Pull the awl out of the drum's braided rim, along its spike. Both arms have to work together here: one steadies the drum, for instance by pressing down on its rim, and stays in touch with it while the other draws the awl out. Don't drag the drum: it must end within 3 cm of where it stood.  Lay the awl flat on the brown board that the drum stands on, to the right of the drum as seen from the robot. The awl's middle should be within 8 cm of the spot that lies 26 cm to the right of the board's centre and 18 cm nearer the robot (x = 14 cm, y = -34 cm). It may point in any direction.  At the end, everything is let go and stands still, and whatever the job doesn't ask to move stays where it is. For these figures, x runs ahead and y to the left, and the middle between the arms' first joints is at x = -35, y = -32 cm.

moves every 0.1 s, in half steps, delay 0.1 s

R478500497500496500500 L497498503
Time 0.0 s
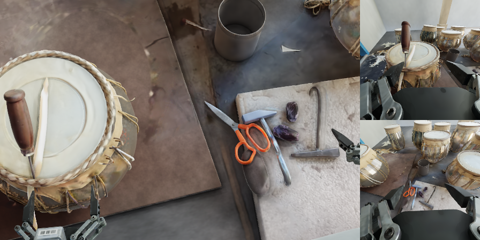C573 R578705316464559572589499545102e619648173 L448704283491528596599497510101e466649128

R459502493500490500500 L493498505498500500500
R437500491500486500488 L490494508498502500500e440498502
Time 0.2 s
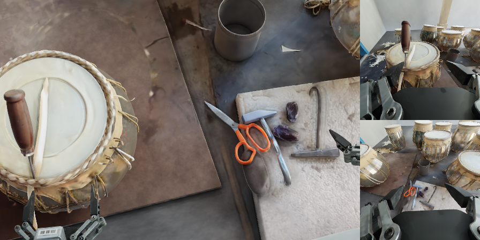C573 R575705315462559571588499548102e620648173 L447705283491529595599497510101e464649128

R428500491500484500488 L487490512498502498500e428498503
R426500490502484502491e533492528 L494492511
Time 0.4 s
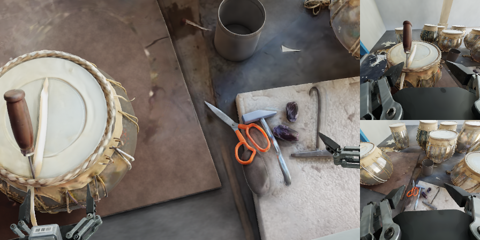C573 R568705314458559569585499553092e622648175 L446704284492530595599496509101e459649129

R428502491502484502489e536492532 L490490510498502500493
R427504486498484500491 L487492512498502500493e470504506
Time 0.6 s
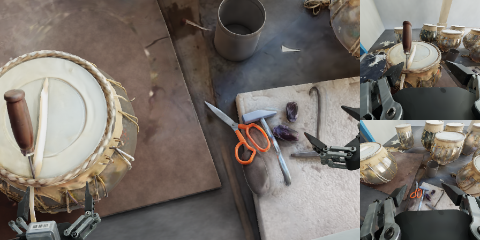C573 R561706313454559567582499557087e625648178 L445704285493531595599495509100e455650129

R431500489500484500494 L487490512500502500494e468504505
R426498490502484500491 L488492510498502500495
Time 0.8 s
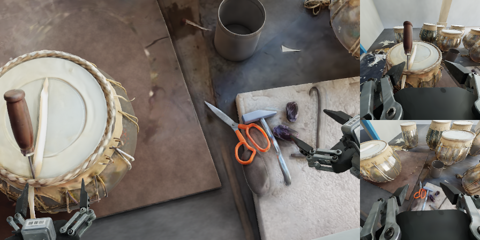C573 R554706312451559564579499562081e628649182 L444703286494531595600495508095e453650130

R427502488500484500492 L487492512
R427500488500484502494e534508552 L489490512498502500500
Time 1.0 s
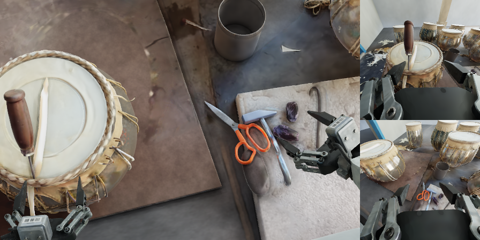C573 R546706310447559561575499566075e631650186 L443702287494532595600495508093e451651130

R430500491500484502490e535508559 L489492512
R427502488500484500491 L487490512500502500500
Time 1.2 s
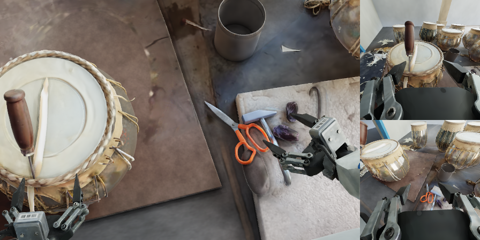C573 R540707309444559558571499570071e633652191 L442702288495533594600494507092e450651131

R431500489502486500494 L488490510498502498500
R427498488502484502490 L488492510498502498494
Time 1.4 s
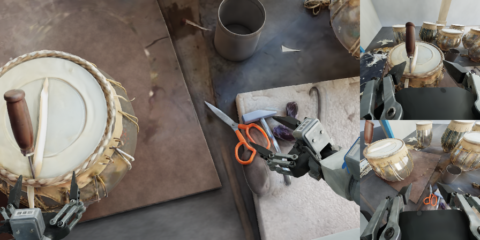C573 R533707308441559555568499574065e635655197 L441702289496534594600493507092e448652131

R427500488500484500492e523524576 L487490512498502500494
R432502492500484500494e521520582 L487492512498502500495
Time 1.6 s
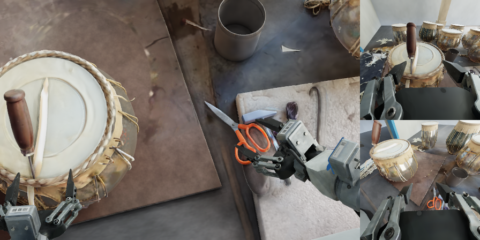C573 R525707307438559552564499577058e637657204 L440701290497535594599492506088e447653132

R431502487500484500491 L487488512500502500495
R431504489500484500492 L487490512498502500500
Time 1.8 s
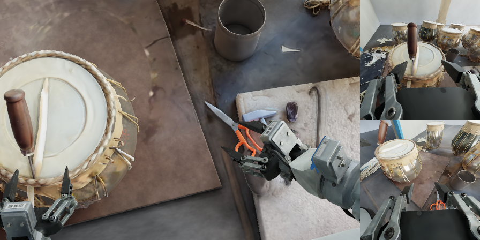C573 R519707306435559548559499581055e637660211 L439700291498535594600492506085e446654133

R430502491500484502494e495536572 L488492510
R430502493500486500490e492534576 L487490512500502500500
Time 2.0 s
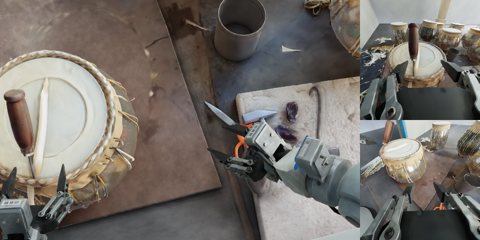C573 R511707304432558544554500584050e636665218 L437700292498536593600492505083e444655133

R430506491500484498491 L488492510498502498500
R431502489502484500494 L486494509
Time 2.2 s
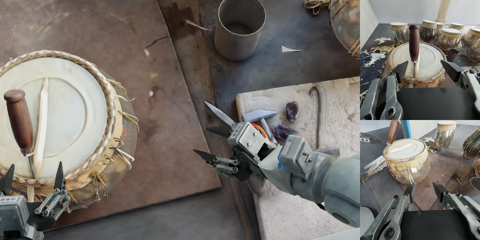C573 R504708303430559540550499587042e635669225 L436699293499537593599490505083e443655134

R432502492502484502490 L488494510498502500494
R429502489500484502492e470534571 L487496512496502499494
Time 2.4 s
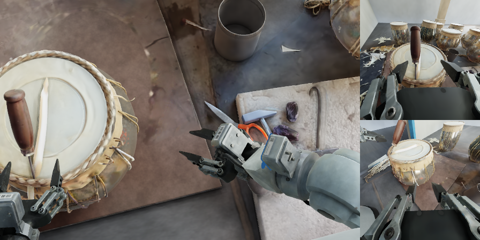C573 R497708302427558537544499590039e632673231 L436699293500538593599490504082e442656135

R432504492500486500494e481520590 L485494511
R432504492500484498490 L486492509498502500500
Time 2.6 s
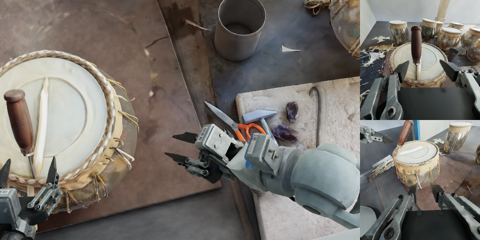C573 R490708301425558533540500592033e629676239 L434698294501538592599490504078e440657136

R432506492500484498492 L486494509
R436506494502486498494 L483494511498502500500
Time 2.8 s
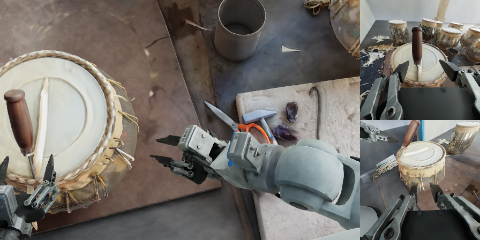C573 R483708300424558528535500594026e627676249 L433697295502539592599489503078e439658137

R432506492500484500490 L486496509498502498494
R430506491500484500491 L483494511498500500494
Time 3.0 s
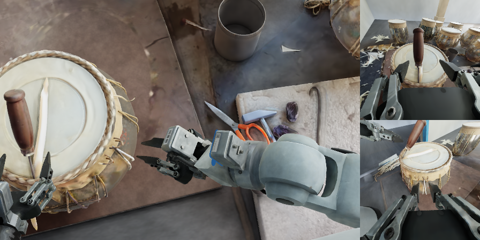C573 R476708298422558524529500596023e623677258 L432697296503540592599488502077e437659138

R434506494502486498494 L486496509498500500495
R434506492502484498492e452496582 L485492511498502500495
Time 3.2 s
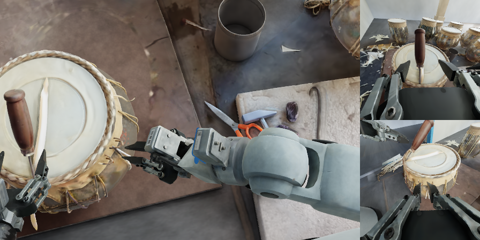C573 R469709297421558520525500597017e618677266 L431697297503541591599488502073e436659139

R432504492500484500493 L486494509
R438504495500486500495 L486494509498500500500
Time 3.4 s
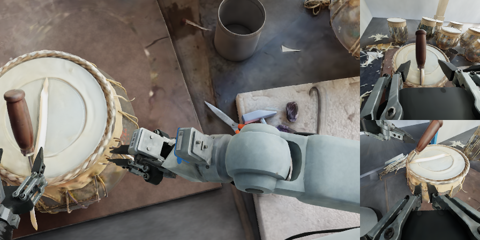C573 R462709296420558516519499598011e613678273 L430696298504541591599487501070e434660140

R462506496500492498500e471488549 L491498506
R471506500500494498491e477480548 L491496506e478492506
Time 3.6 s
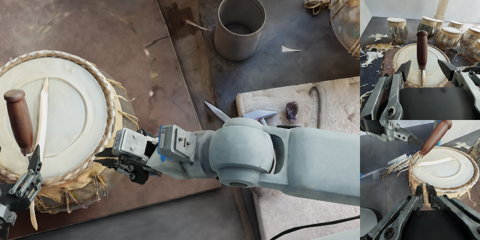C573 R458709295419558513516500599009e610678277 L429696298504542591599487501069e433660141

R469504500502492500492 L491498504e474488505
R469502500502494500500 L493500503498502500500
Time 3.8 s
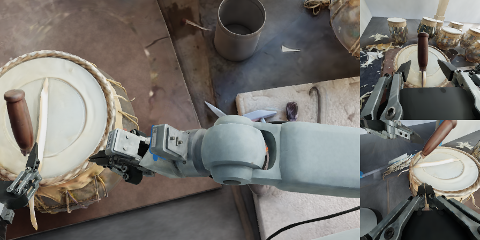C573 R455709295419558511512499599000e607676282 L429695299504542591599487501069e431660141

R476504499500496500500 L493500503
R480502498500496500500e483474543 L491498502
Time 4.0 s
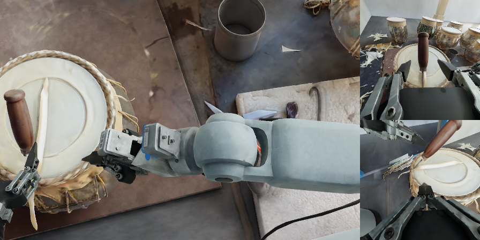C573 R452709294419558509511499599000e604675284 L428695299505543590599486501069e430659142

R484502501e487464550 L493500503
R489504504502496498500 L495500503e481488502
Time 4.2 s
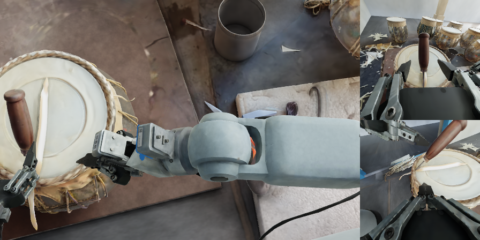C573 R450709294419558508510500599000e603673288 L428695300505543590599486501069e429659142

R488504499 L497500503e477486503
R485500501500496500500 L498502500
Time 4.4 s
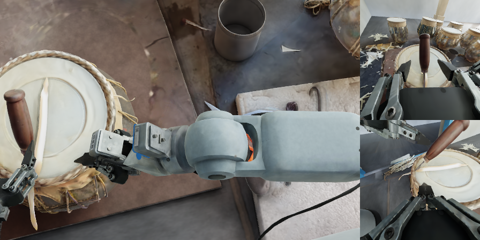C573 R449710294419558507509499600000e602672290 L427695300505542590599486501069e427658142

R488500499e486468536 L498502500
R491502502e491460541
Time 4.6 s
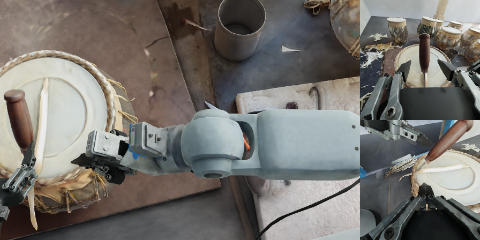C573 R447709294418557506507501600000e601670293 L428695300505543590599486501069e427658142

R499504504
R502504502 Le487492501
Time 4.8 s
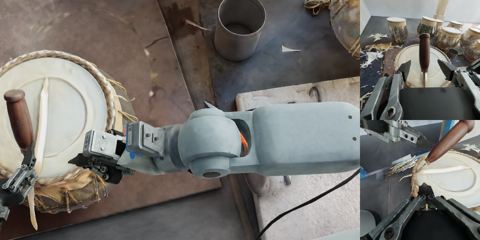C573 R447710294419558506507500600000e600667295 L428695300505543590599486501069e426657142

R501502504 Le489492502
hold
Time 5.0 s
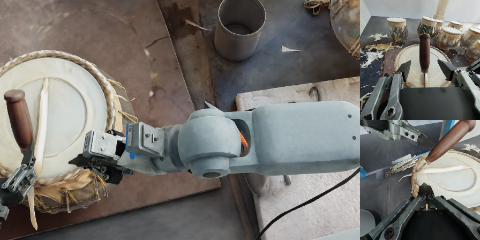C573 R447710294419558506507500600000e600667296 L427695300505543590599486501069e426657142

hold
hold
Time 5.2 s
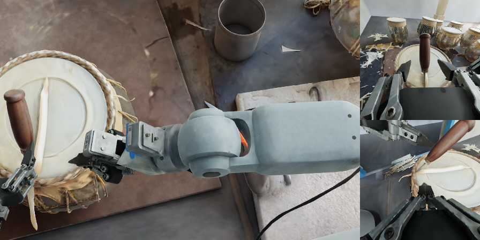C573 R447710294419558506507499600000e600667296 L427695300505543590599486501069e425657142

hold
R500512500 L503506515498502500500
R498526498500504500500 L506512528500504500500
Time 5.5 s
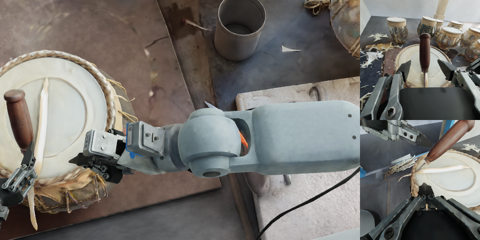C573 R447710294418558506507499600000e600667295 L427695301505543590599486501069e424658144

R498522498 L508508522
R497520493e494482519 L506510520
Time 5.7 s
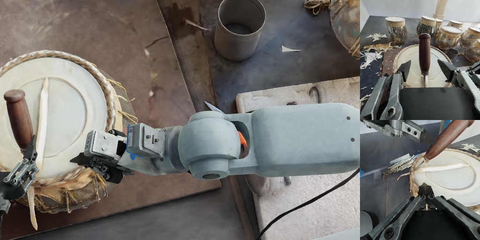C573 R447713294419558508509499600000e600667296 L428696303507543590599486499069e422659146

R498516498e493474525 L506508522500502500500e470504524
R502520500 L506508522e468500524
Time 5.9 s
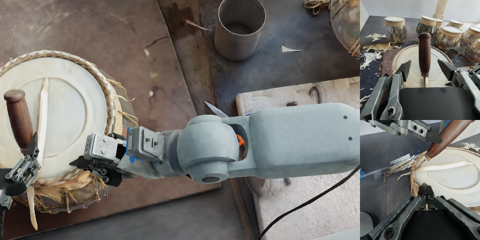C573 R447715294419558508509500600000e599666297 L428697306507543590599486499069e420660148

R502512500 L503506513
R500510500 L504506511
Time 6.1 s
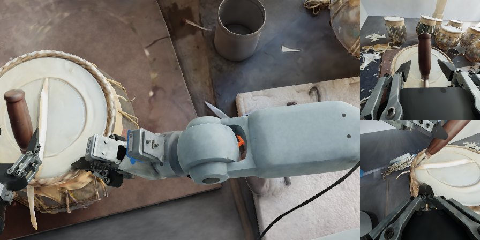C573 R447716294419558508509500600000e599665298 L428698307507543590599486498069e418660150

R498510498e493486515 L504506511
R500512498e492482517 L503506513
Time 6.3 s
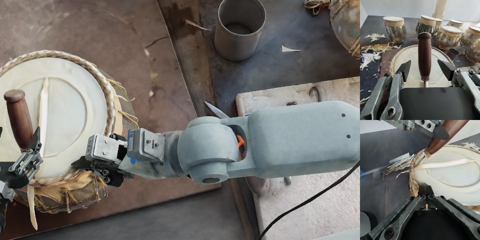C573 R447716294418557508510500600000e599664299 L429698308507543590599486499069e417661151

R502516498 L503504513
R503520497 L502506511e483498515
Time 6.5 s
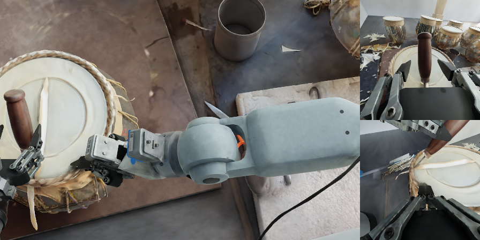C573 R446716294418557508509499600000e599663300 L429699309507543590599486499069e416661152

R505520497 L502504509e481494510
R505520495e494490511 L503504505500502500460
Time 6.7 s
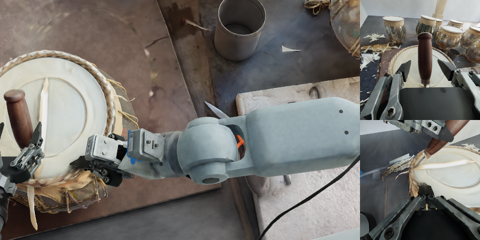C573 R446716294418556508509499600000e598662300 L429699310507543590599486499069e415661153

R507520495e493486513 L503500503500502498460
R507520495 L502500502500500498460
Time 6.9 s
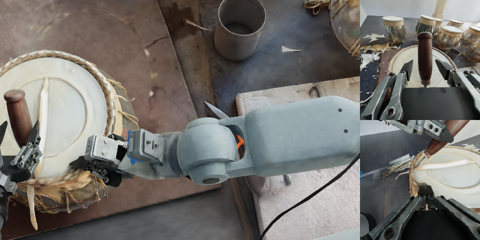C573 R446716294418556508509499600000e598661301 L429700310508543590599486498040e414661153

R507520495 L502500502500500500460
R509520498 L502500502500500500466
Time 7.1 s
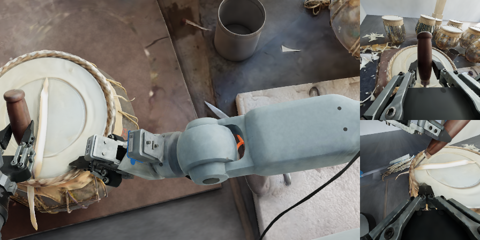C573 R446716294418556508509499600000e598661302 L429700310508543590599486498034e414661153

R509520498 L502498500500500500466
R509520496 L502498500500500500466
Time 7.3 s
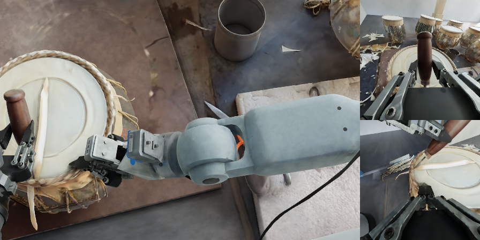C573 R446716294418556508509499600000e598661302 L429700310508543590599486498034e414661153

R509520496
R509520498
R509520498
R509520496
R509520496
R509520498
R509520496
R509520496
R509520496 L501496504
R509520496 L500490510
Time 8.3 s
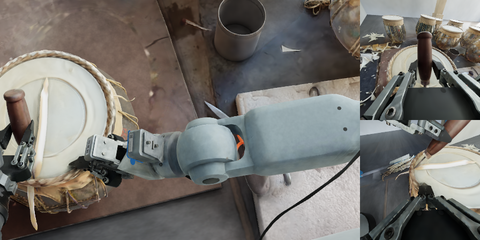C573 R446716294418556508509499600000e598661302 L429700311508544590599486498034e414661154

R509520496 L499482516
R507520495 L499474522
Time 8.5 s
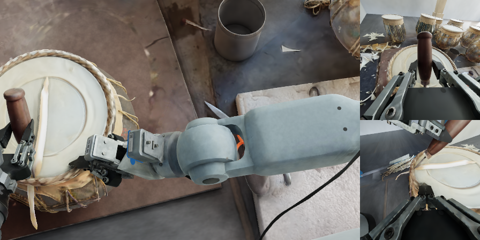C573 R446716295418556508509499600000e598661302 L429700311508545589599486498034e413662155

R508520493 L498466528
R508520491 L497458534506500501490e467494530
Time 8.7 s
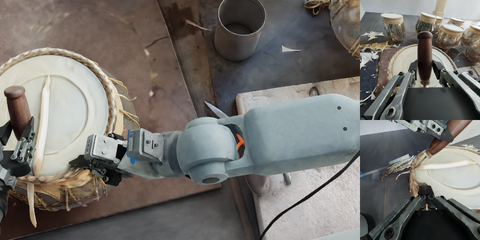C573 R446716295418556509510498600000e598661302 L429699313508546588599485498035e411662157

R508520490 L497462526508500502490e471490520
R509518494 L499492506
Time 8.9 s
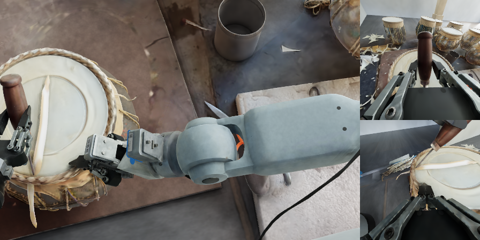C573 R446716295418556508509499600000e598661302 L429693317508543590599486498035e409662159

R509518494 L498506498
R509518494 L498504498
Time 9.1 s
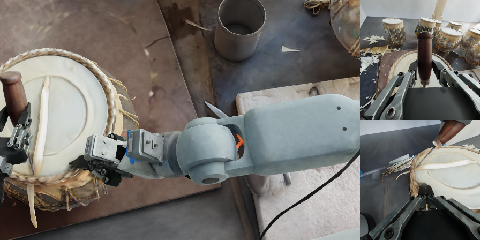C573 R446716295418556508509499600000e598661302 L429694316508543590599486498035e408661160

R509518494 L498504498
R508518493 L496504499
R508518493 L496502499
R509518494
R509518494
R508518493
R508518493
R509518494
R509518494
R508518493 L499490512
R508518493 L499478522
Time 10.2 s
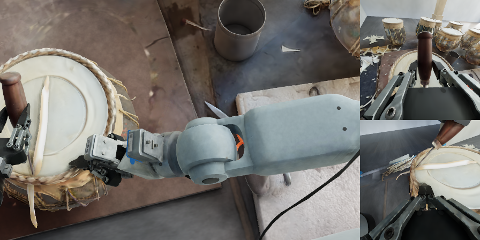C573 R446716295418556508509499600000e598661302 L428694317508543590599486498035e408662161

R509510494 L498460540
R509504494 L497450551e446486562
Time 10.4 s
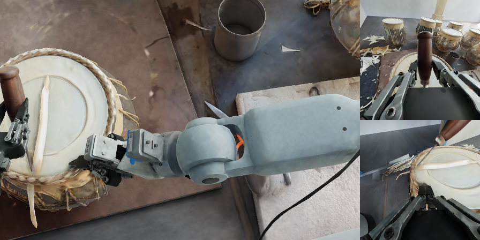C573 R446717294418556508509499600000e598660302 L428691320508544590599486498035e405662165

R507504495e497484512 L498462536e445468548
R530486502501504496500e521474507 L510478529500500502490
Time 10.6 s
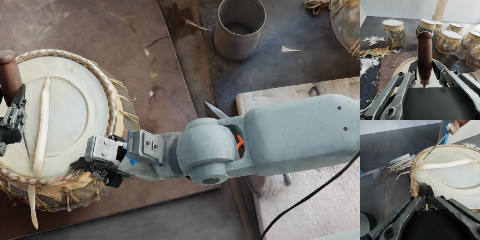C573 R446717294418557508509500600000e598659302 L427685325508543590599486498035e401661170

R553470503501506496500 L524490530494500499490
R561460501498506498500 L529480535496500499490e460486565
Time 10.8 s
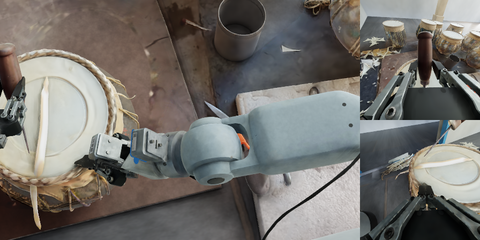C573 R450716295420559510511499599000e601657302 L429686326507545589599486499035e398660173

R560462507500508500500 L537490528494498501490e458480565
R559464513502508502500 L547506520491500502490
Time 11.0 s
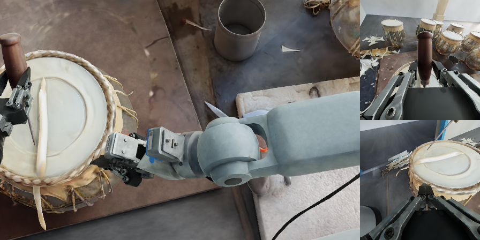C573 R459713296421561512515500599000e609654300 L431684330505547588599486502035e394660181

R557470510502506502500 L558508516492502500490
R557472510502506502500 L559508519492498500490e499530569
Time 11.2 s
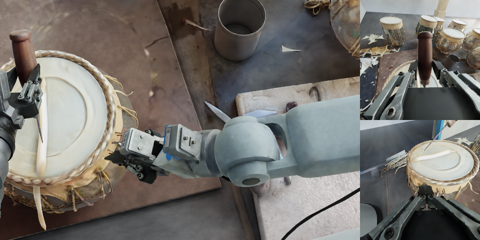C573 R465713297422561514517500599000e613651298 L435685332505550587599487502035e393661186

R559472511502506502500 L567510521490498500490e503532582
R553474509500506502500 L566510518490500500490
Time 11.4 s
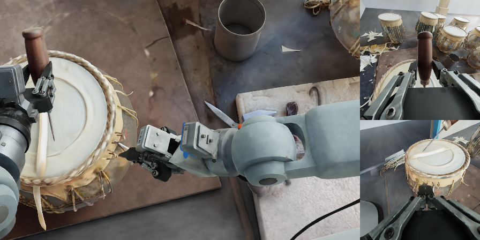C573 R473711298423562516520500598000e621647294 L442687334503554584599487504035e395666195

R551474511500506500500 L567510521490500500490
R550472513502506502500 L569514523488498499490e525538591
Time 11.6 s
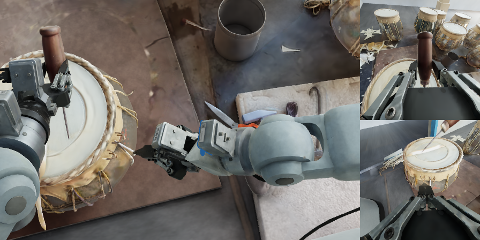C573 R480711299424563517522501597000e627644290 L448689335502558582599488506035e397671203

R550472513503506503500 L573516524488500499490e523526595
R549474510502504500500 L568514525489500502490
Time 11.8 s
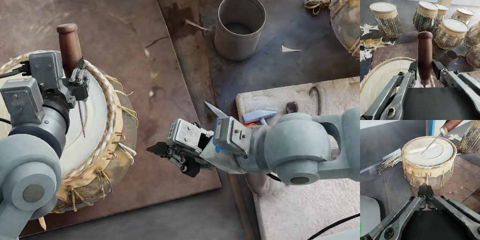C573 R486709301425563519525500597000e631640286 L455691338502561579599487507035e401675212

R547474508502504502500 L571518523487498501490
R548474514502506502500 L573520522485498501490e537514596
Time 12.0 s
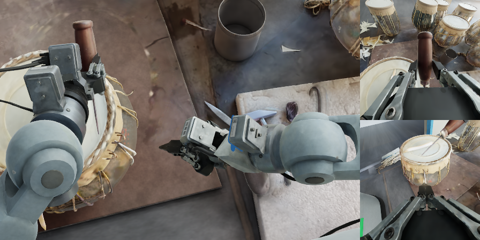C573 R492708301426564520527500596000e636636282 L462693340501565576599488509035e405679221

R548478512502506500500 L569526523486498499490e527496594
R545476512 L560530523485498501490
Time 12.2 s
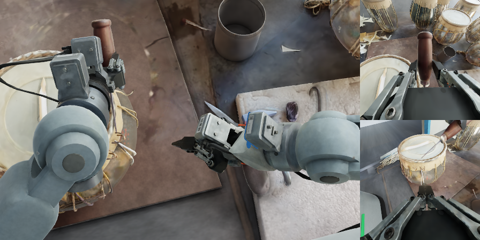C573 R498707302427565522529500596000e640632278 L469695342500569573599488511035e410680230

R543476511502504502500 L561536521485496503490
R544478514502506500500 L555544520485496503490e534492573
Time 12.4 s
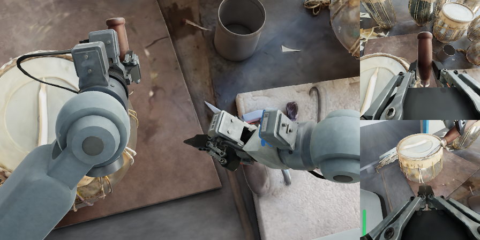C573 R502707303427565522530500595000e643629274 L473698343499572570599489512035e413681236

R541478511504506501500 L552554517484496501490e518480567
R538476512 L539554517483496503490
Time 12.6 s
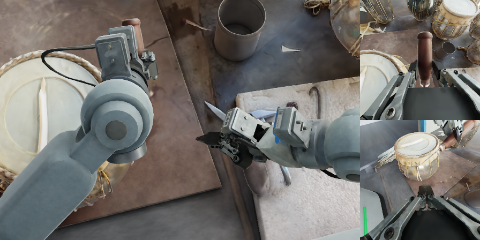C573 R508706305429565525533500594000e646624268 L480704346498577564598490515035e418680244

R539478510502504502500 L538560512483498503490
R540480513 L528568510483496503490e517484543
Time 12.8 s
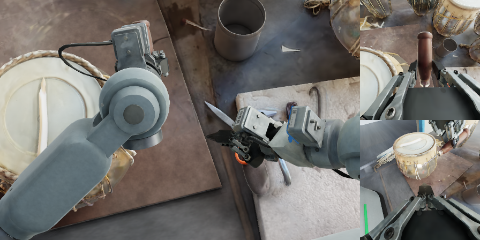C573 R513705305429566526534500594000e648621264 L485709347497580560598491516035e420679249

R536480512502504500500 L523572509483496503490e509476545
R534480513 L512570511485496503490
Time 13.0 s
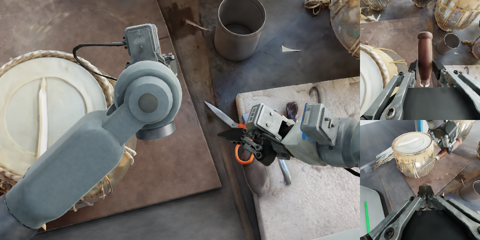C573 R518704306430566527536501593000e650618259 L487716348496584555598493518035e422678253

R532478511504504501500 L509572506485496503490
R532480513504504501500 L506576501483496503490e509484526
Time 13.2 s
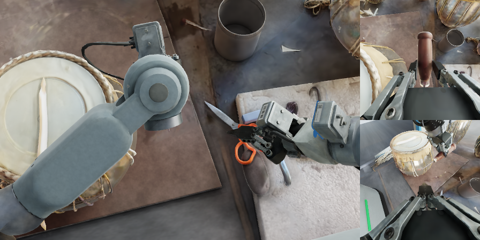C573 R521704306431567527537501593000e651616256 L488721349495586552598494520035e423678255

R528480510 L508578500485496501490e502478529
R528480514503502503500 L499572506489496504490
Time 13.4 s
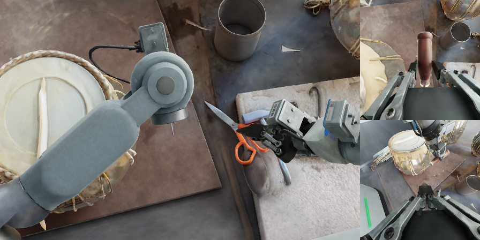C573 R526703307431567528538501592000e652612251 L490731349494589546597495522035e425676258

R531482517504504501500 L502574502487498503490
R530484515504504501500 L502576500487498501490e511488523
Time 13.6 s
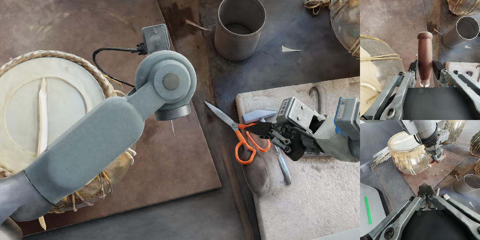C573 R530702308432567529540501592000e652610248 L490738349493591542597497523035e426676260

R526482514 L500578498489496502490e508484522
R526484512504502501500 L495574503491498504490
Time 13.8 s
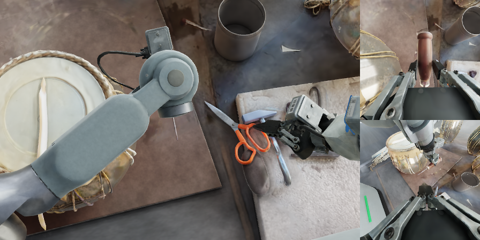C573 R533702308432567530541501591000e653608245 L491746349493592538597497524035e428675261

R524484513e499472484 L500574502493498503490
R520484512504502501500e499472487 L496576499494498501490
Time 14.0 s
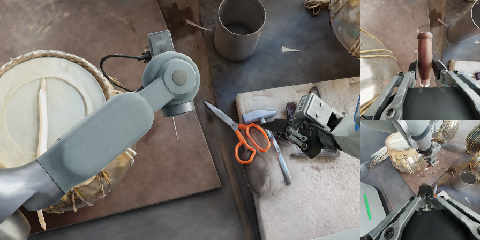C573 R536701309433567531542500591000e653605243 L491753350493593536597498525035e429675262

R521486509502502498500 L497580495494498501490e517502508
R519486508 L495578497e518502510
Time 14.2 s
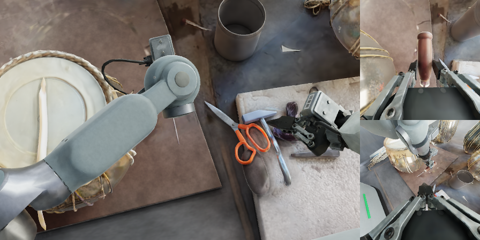C573 R539700310434568532543500590000e653603241 L491761349493594534597498525035e431676263

R516486510504502501500 L496574499
R516486512 L495576497
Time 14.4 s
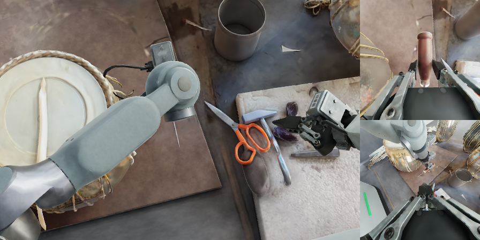C573 R542700311434568532544500590000e652601239 L491768350493594535597498525035e433677263

R511488506 L495578495
R509490506502500500500 L495572495
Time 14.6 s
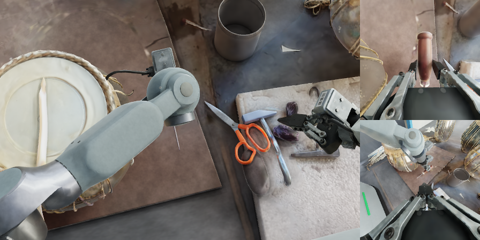C573 R544700311434568533545500590000e652600238 L492775350493594534597498525035e436678263

R505490505 L495560497
R503490507 L495548497
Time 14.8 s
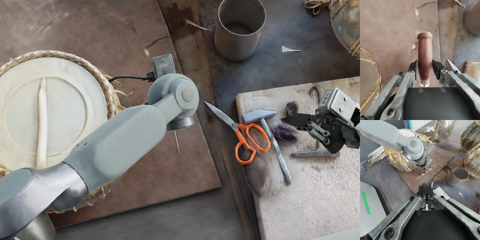C573 R545700311435568533545500589000e652600237 L492782350493594534597498525035e438679263

R498488508 L495528497
R496488507 L497524497
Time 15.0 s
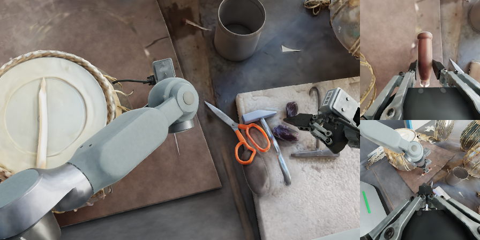C573 R546700311435569533545500589000e652599237 L491785349492594534597499526035e440680263

R495488505 L500524500
R497488505503500503500 L500524498
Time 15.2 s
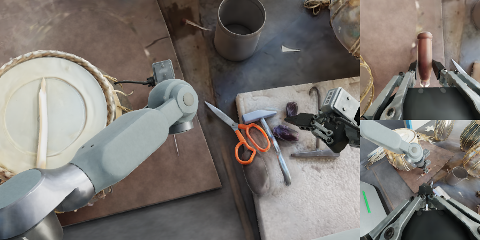C573 R546700311435569533545500589000e652599237 L491787350492594534597499525035e441680263

R495488505 L497520497
R495490505 L498516498
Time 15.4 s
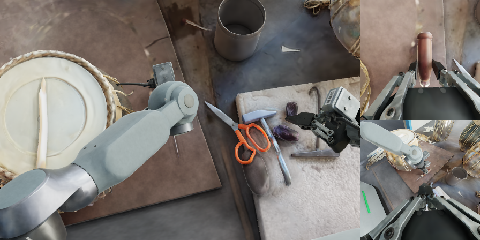C573 R546699311435568533545500589000e652599236 L491789350492594534597499526035e442680263

R495490505 L500514498
R495490505 L500514498
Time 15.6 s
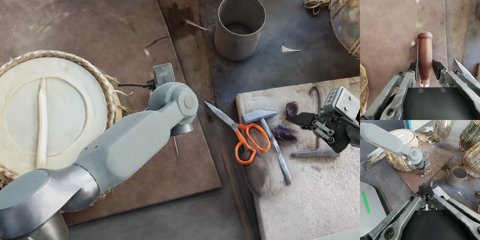C573 R546699311435568533546500589000e652599236 L491790350492594534597499526035e443681263

R495490505 L500514498
R495490505 L498512498
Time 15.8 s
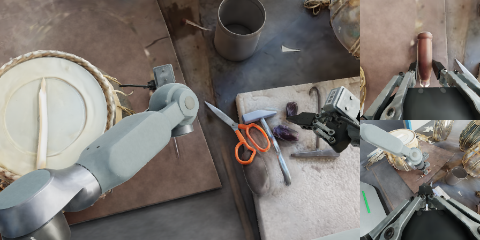C573 R546699311435568533545500589000e652599236 L491792350492594534597499526035e443681263

R495492503 L500508500
R498494502 L502502500
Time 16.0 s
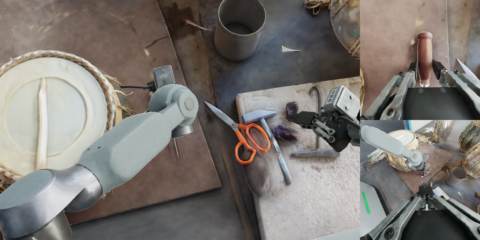C573 R546699312434568534545500589000e652599236 L491792350492594534597499526035e444681263

R498496502
hold
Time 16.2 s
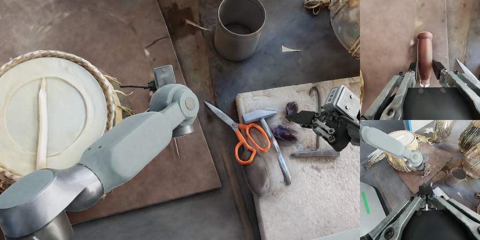C573 R546698312434567534545499589000e652599236 L491792350492594534597499526035e444681263

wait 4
L498500498498500502522
L498500498498500502522
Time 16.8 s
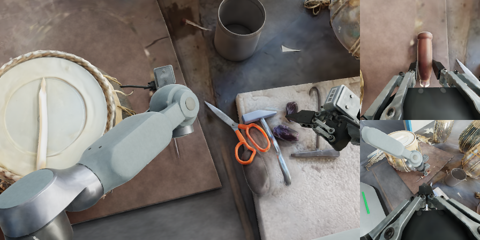C573 R546698312434567534545499589000e652599236 L491792349492594533597499526036e444681263

L500486498500500500519
L500472498500500500507
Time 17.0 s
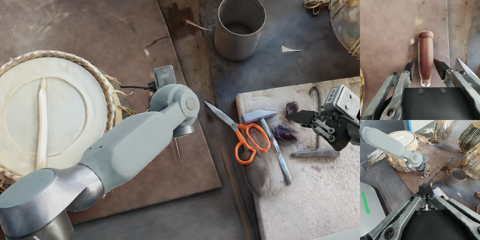C573 R546698312434567534545499589000e652599236 L491792349491594533597500525054e443681263

L506440493
L512414492
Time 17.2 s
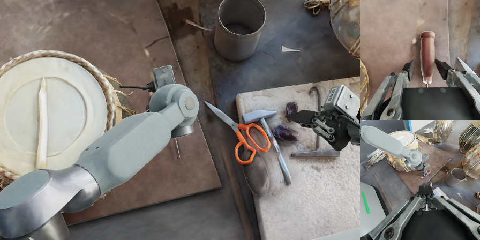C573 R546698312434567534545499589000e652599236 L490788347490594532597501526055e440680263

L516400493
L518396492
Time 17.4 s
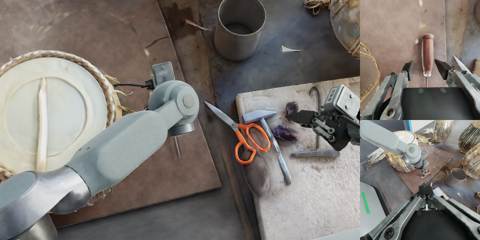C573 R546698312434567534545499589000e652599236 L490779346490594532596501526055e436679262

L515434497
L513472505
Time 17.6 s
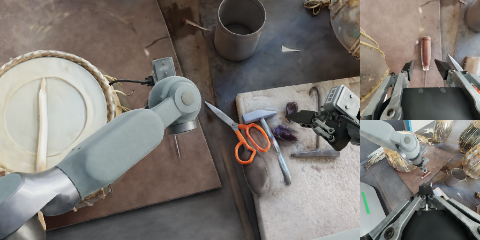C573 R546698312434567534545499589000e652599236 L491771345491594533597500526055e433678261

L504496501
hold
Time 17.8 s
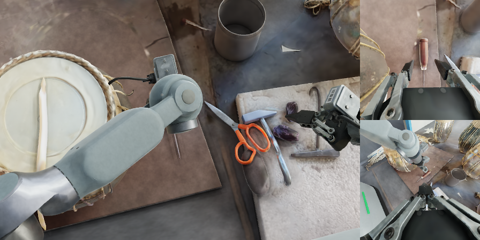C573 R546698312434567534545499589000e652599236 L492771345491594533597500525055e433678261

hold
hold
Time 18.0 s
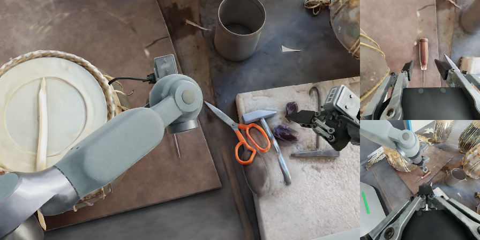C573 R546698312434567534545499589000e652599236 L492771345491594533597500525055e433678261

hold
hold
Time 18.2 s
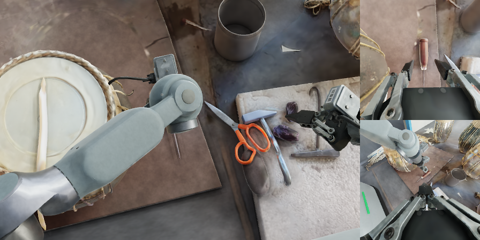C573 R546698312434567534545499589000e652599236 L492771345491594533597500525055e433678261

hold
hold
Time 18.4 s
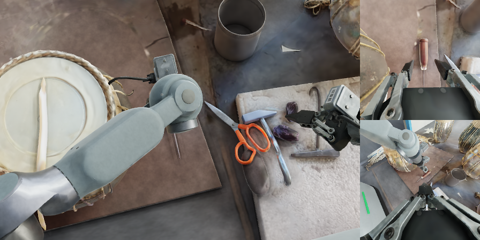C573 R546698312434567534545499589000e652599236 L492771345491594533597500525055e433678261

hold
hold
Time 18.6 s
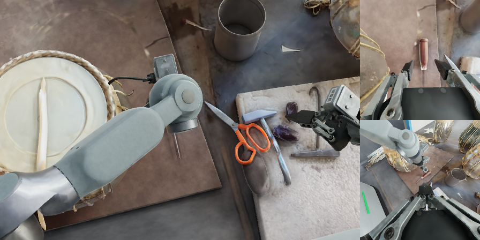C573 R546698312434567534545499589000e652599236 L492771345491594533597500525055e433678261

hold
hold
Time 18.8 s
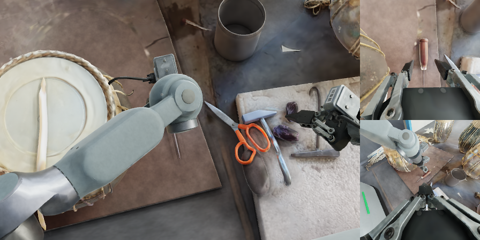C573 R546698312434567534545499589000e652599236 L492771345491594533597500525055e433678261

hold
hold
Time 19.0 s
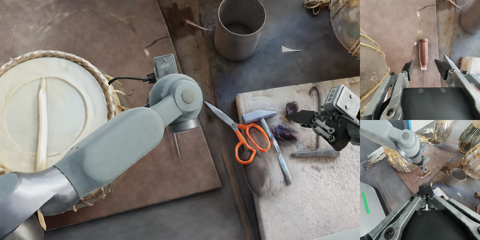C573 R546698312434567534545499589000e652599236 L492771345491594533597500525055e433678261

done
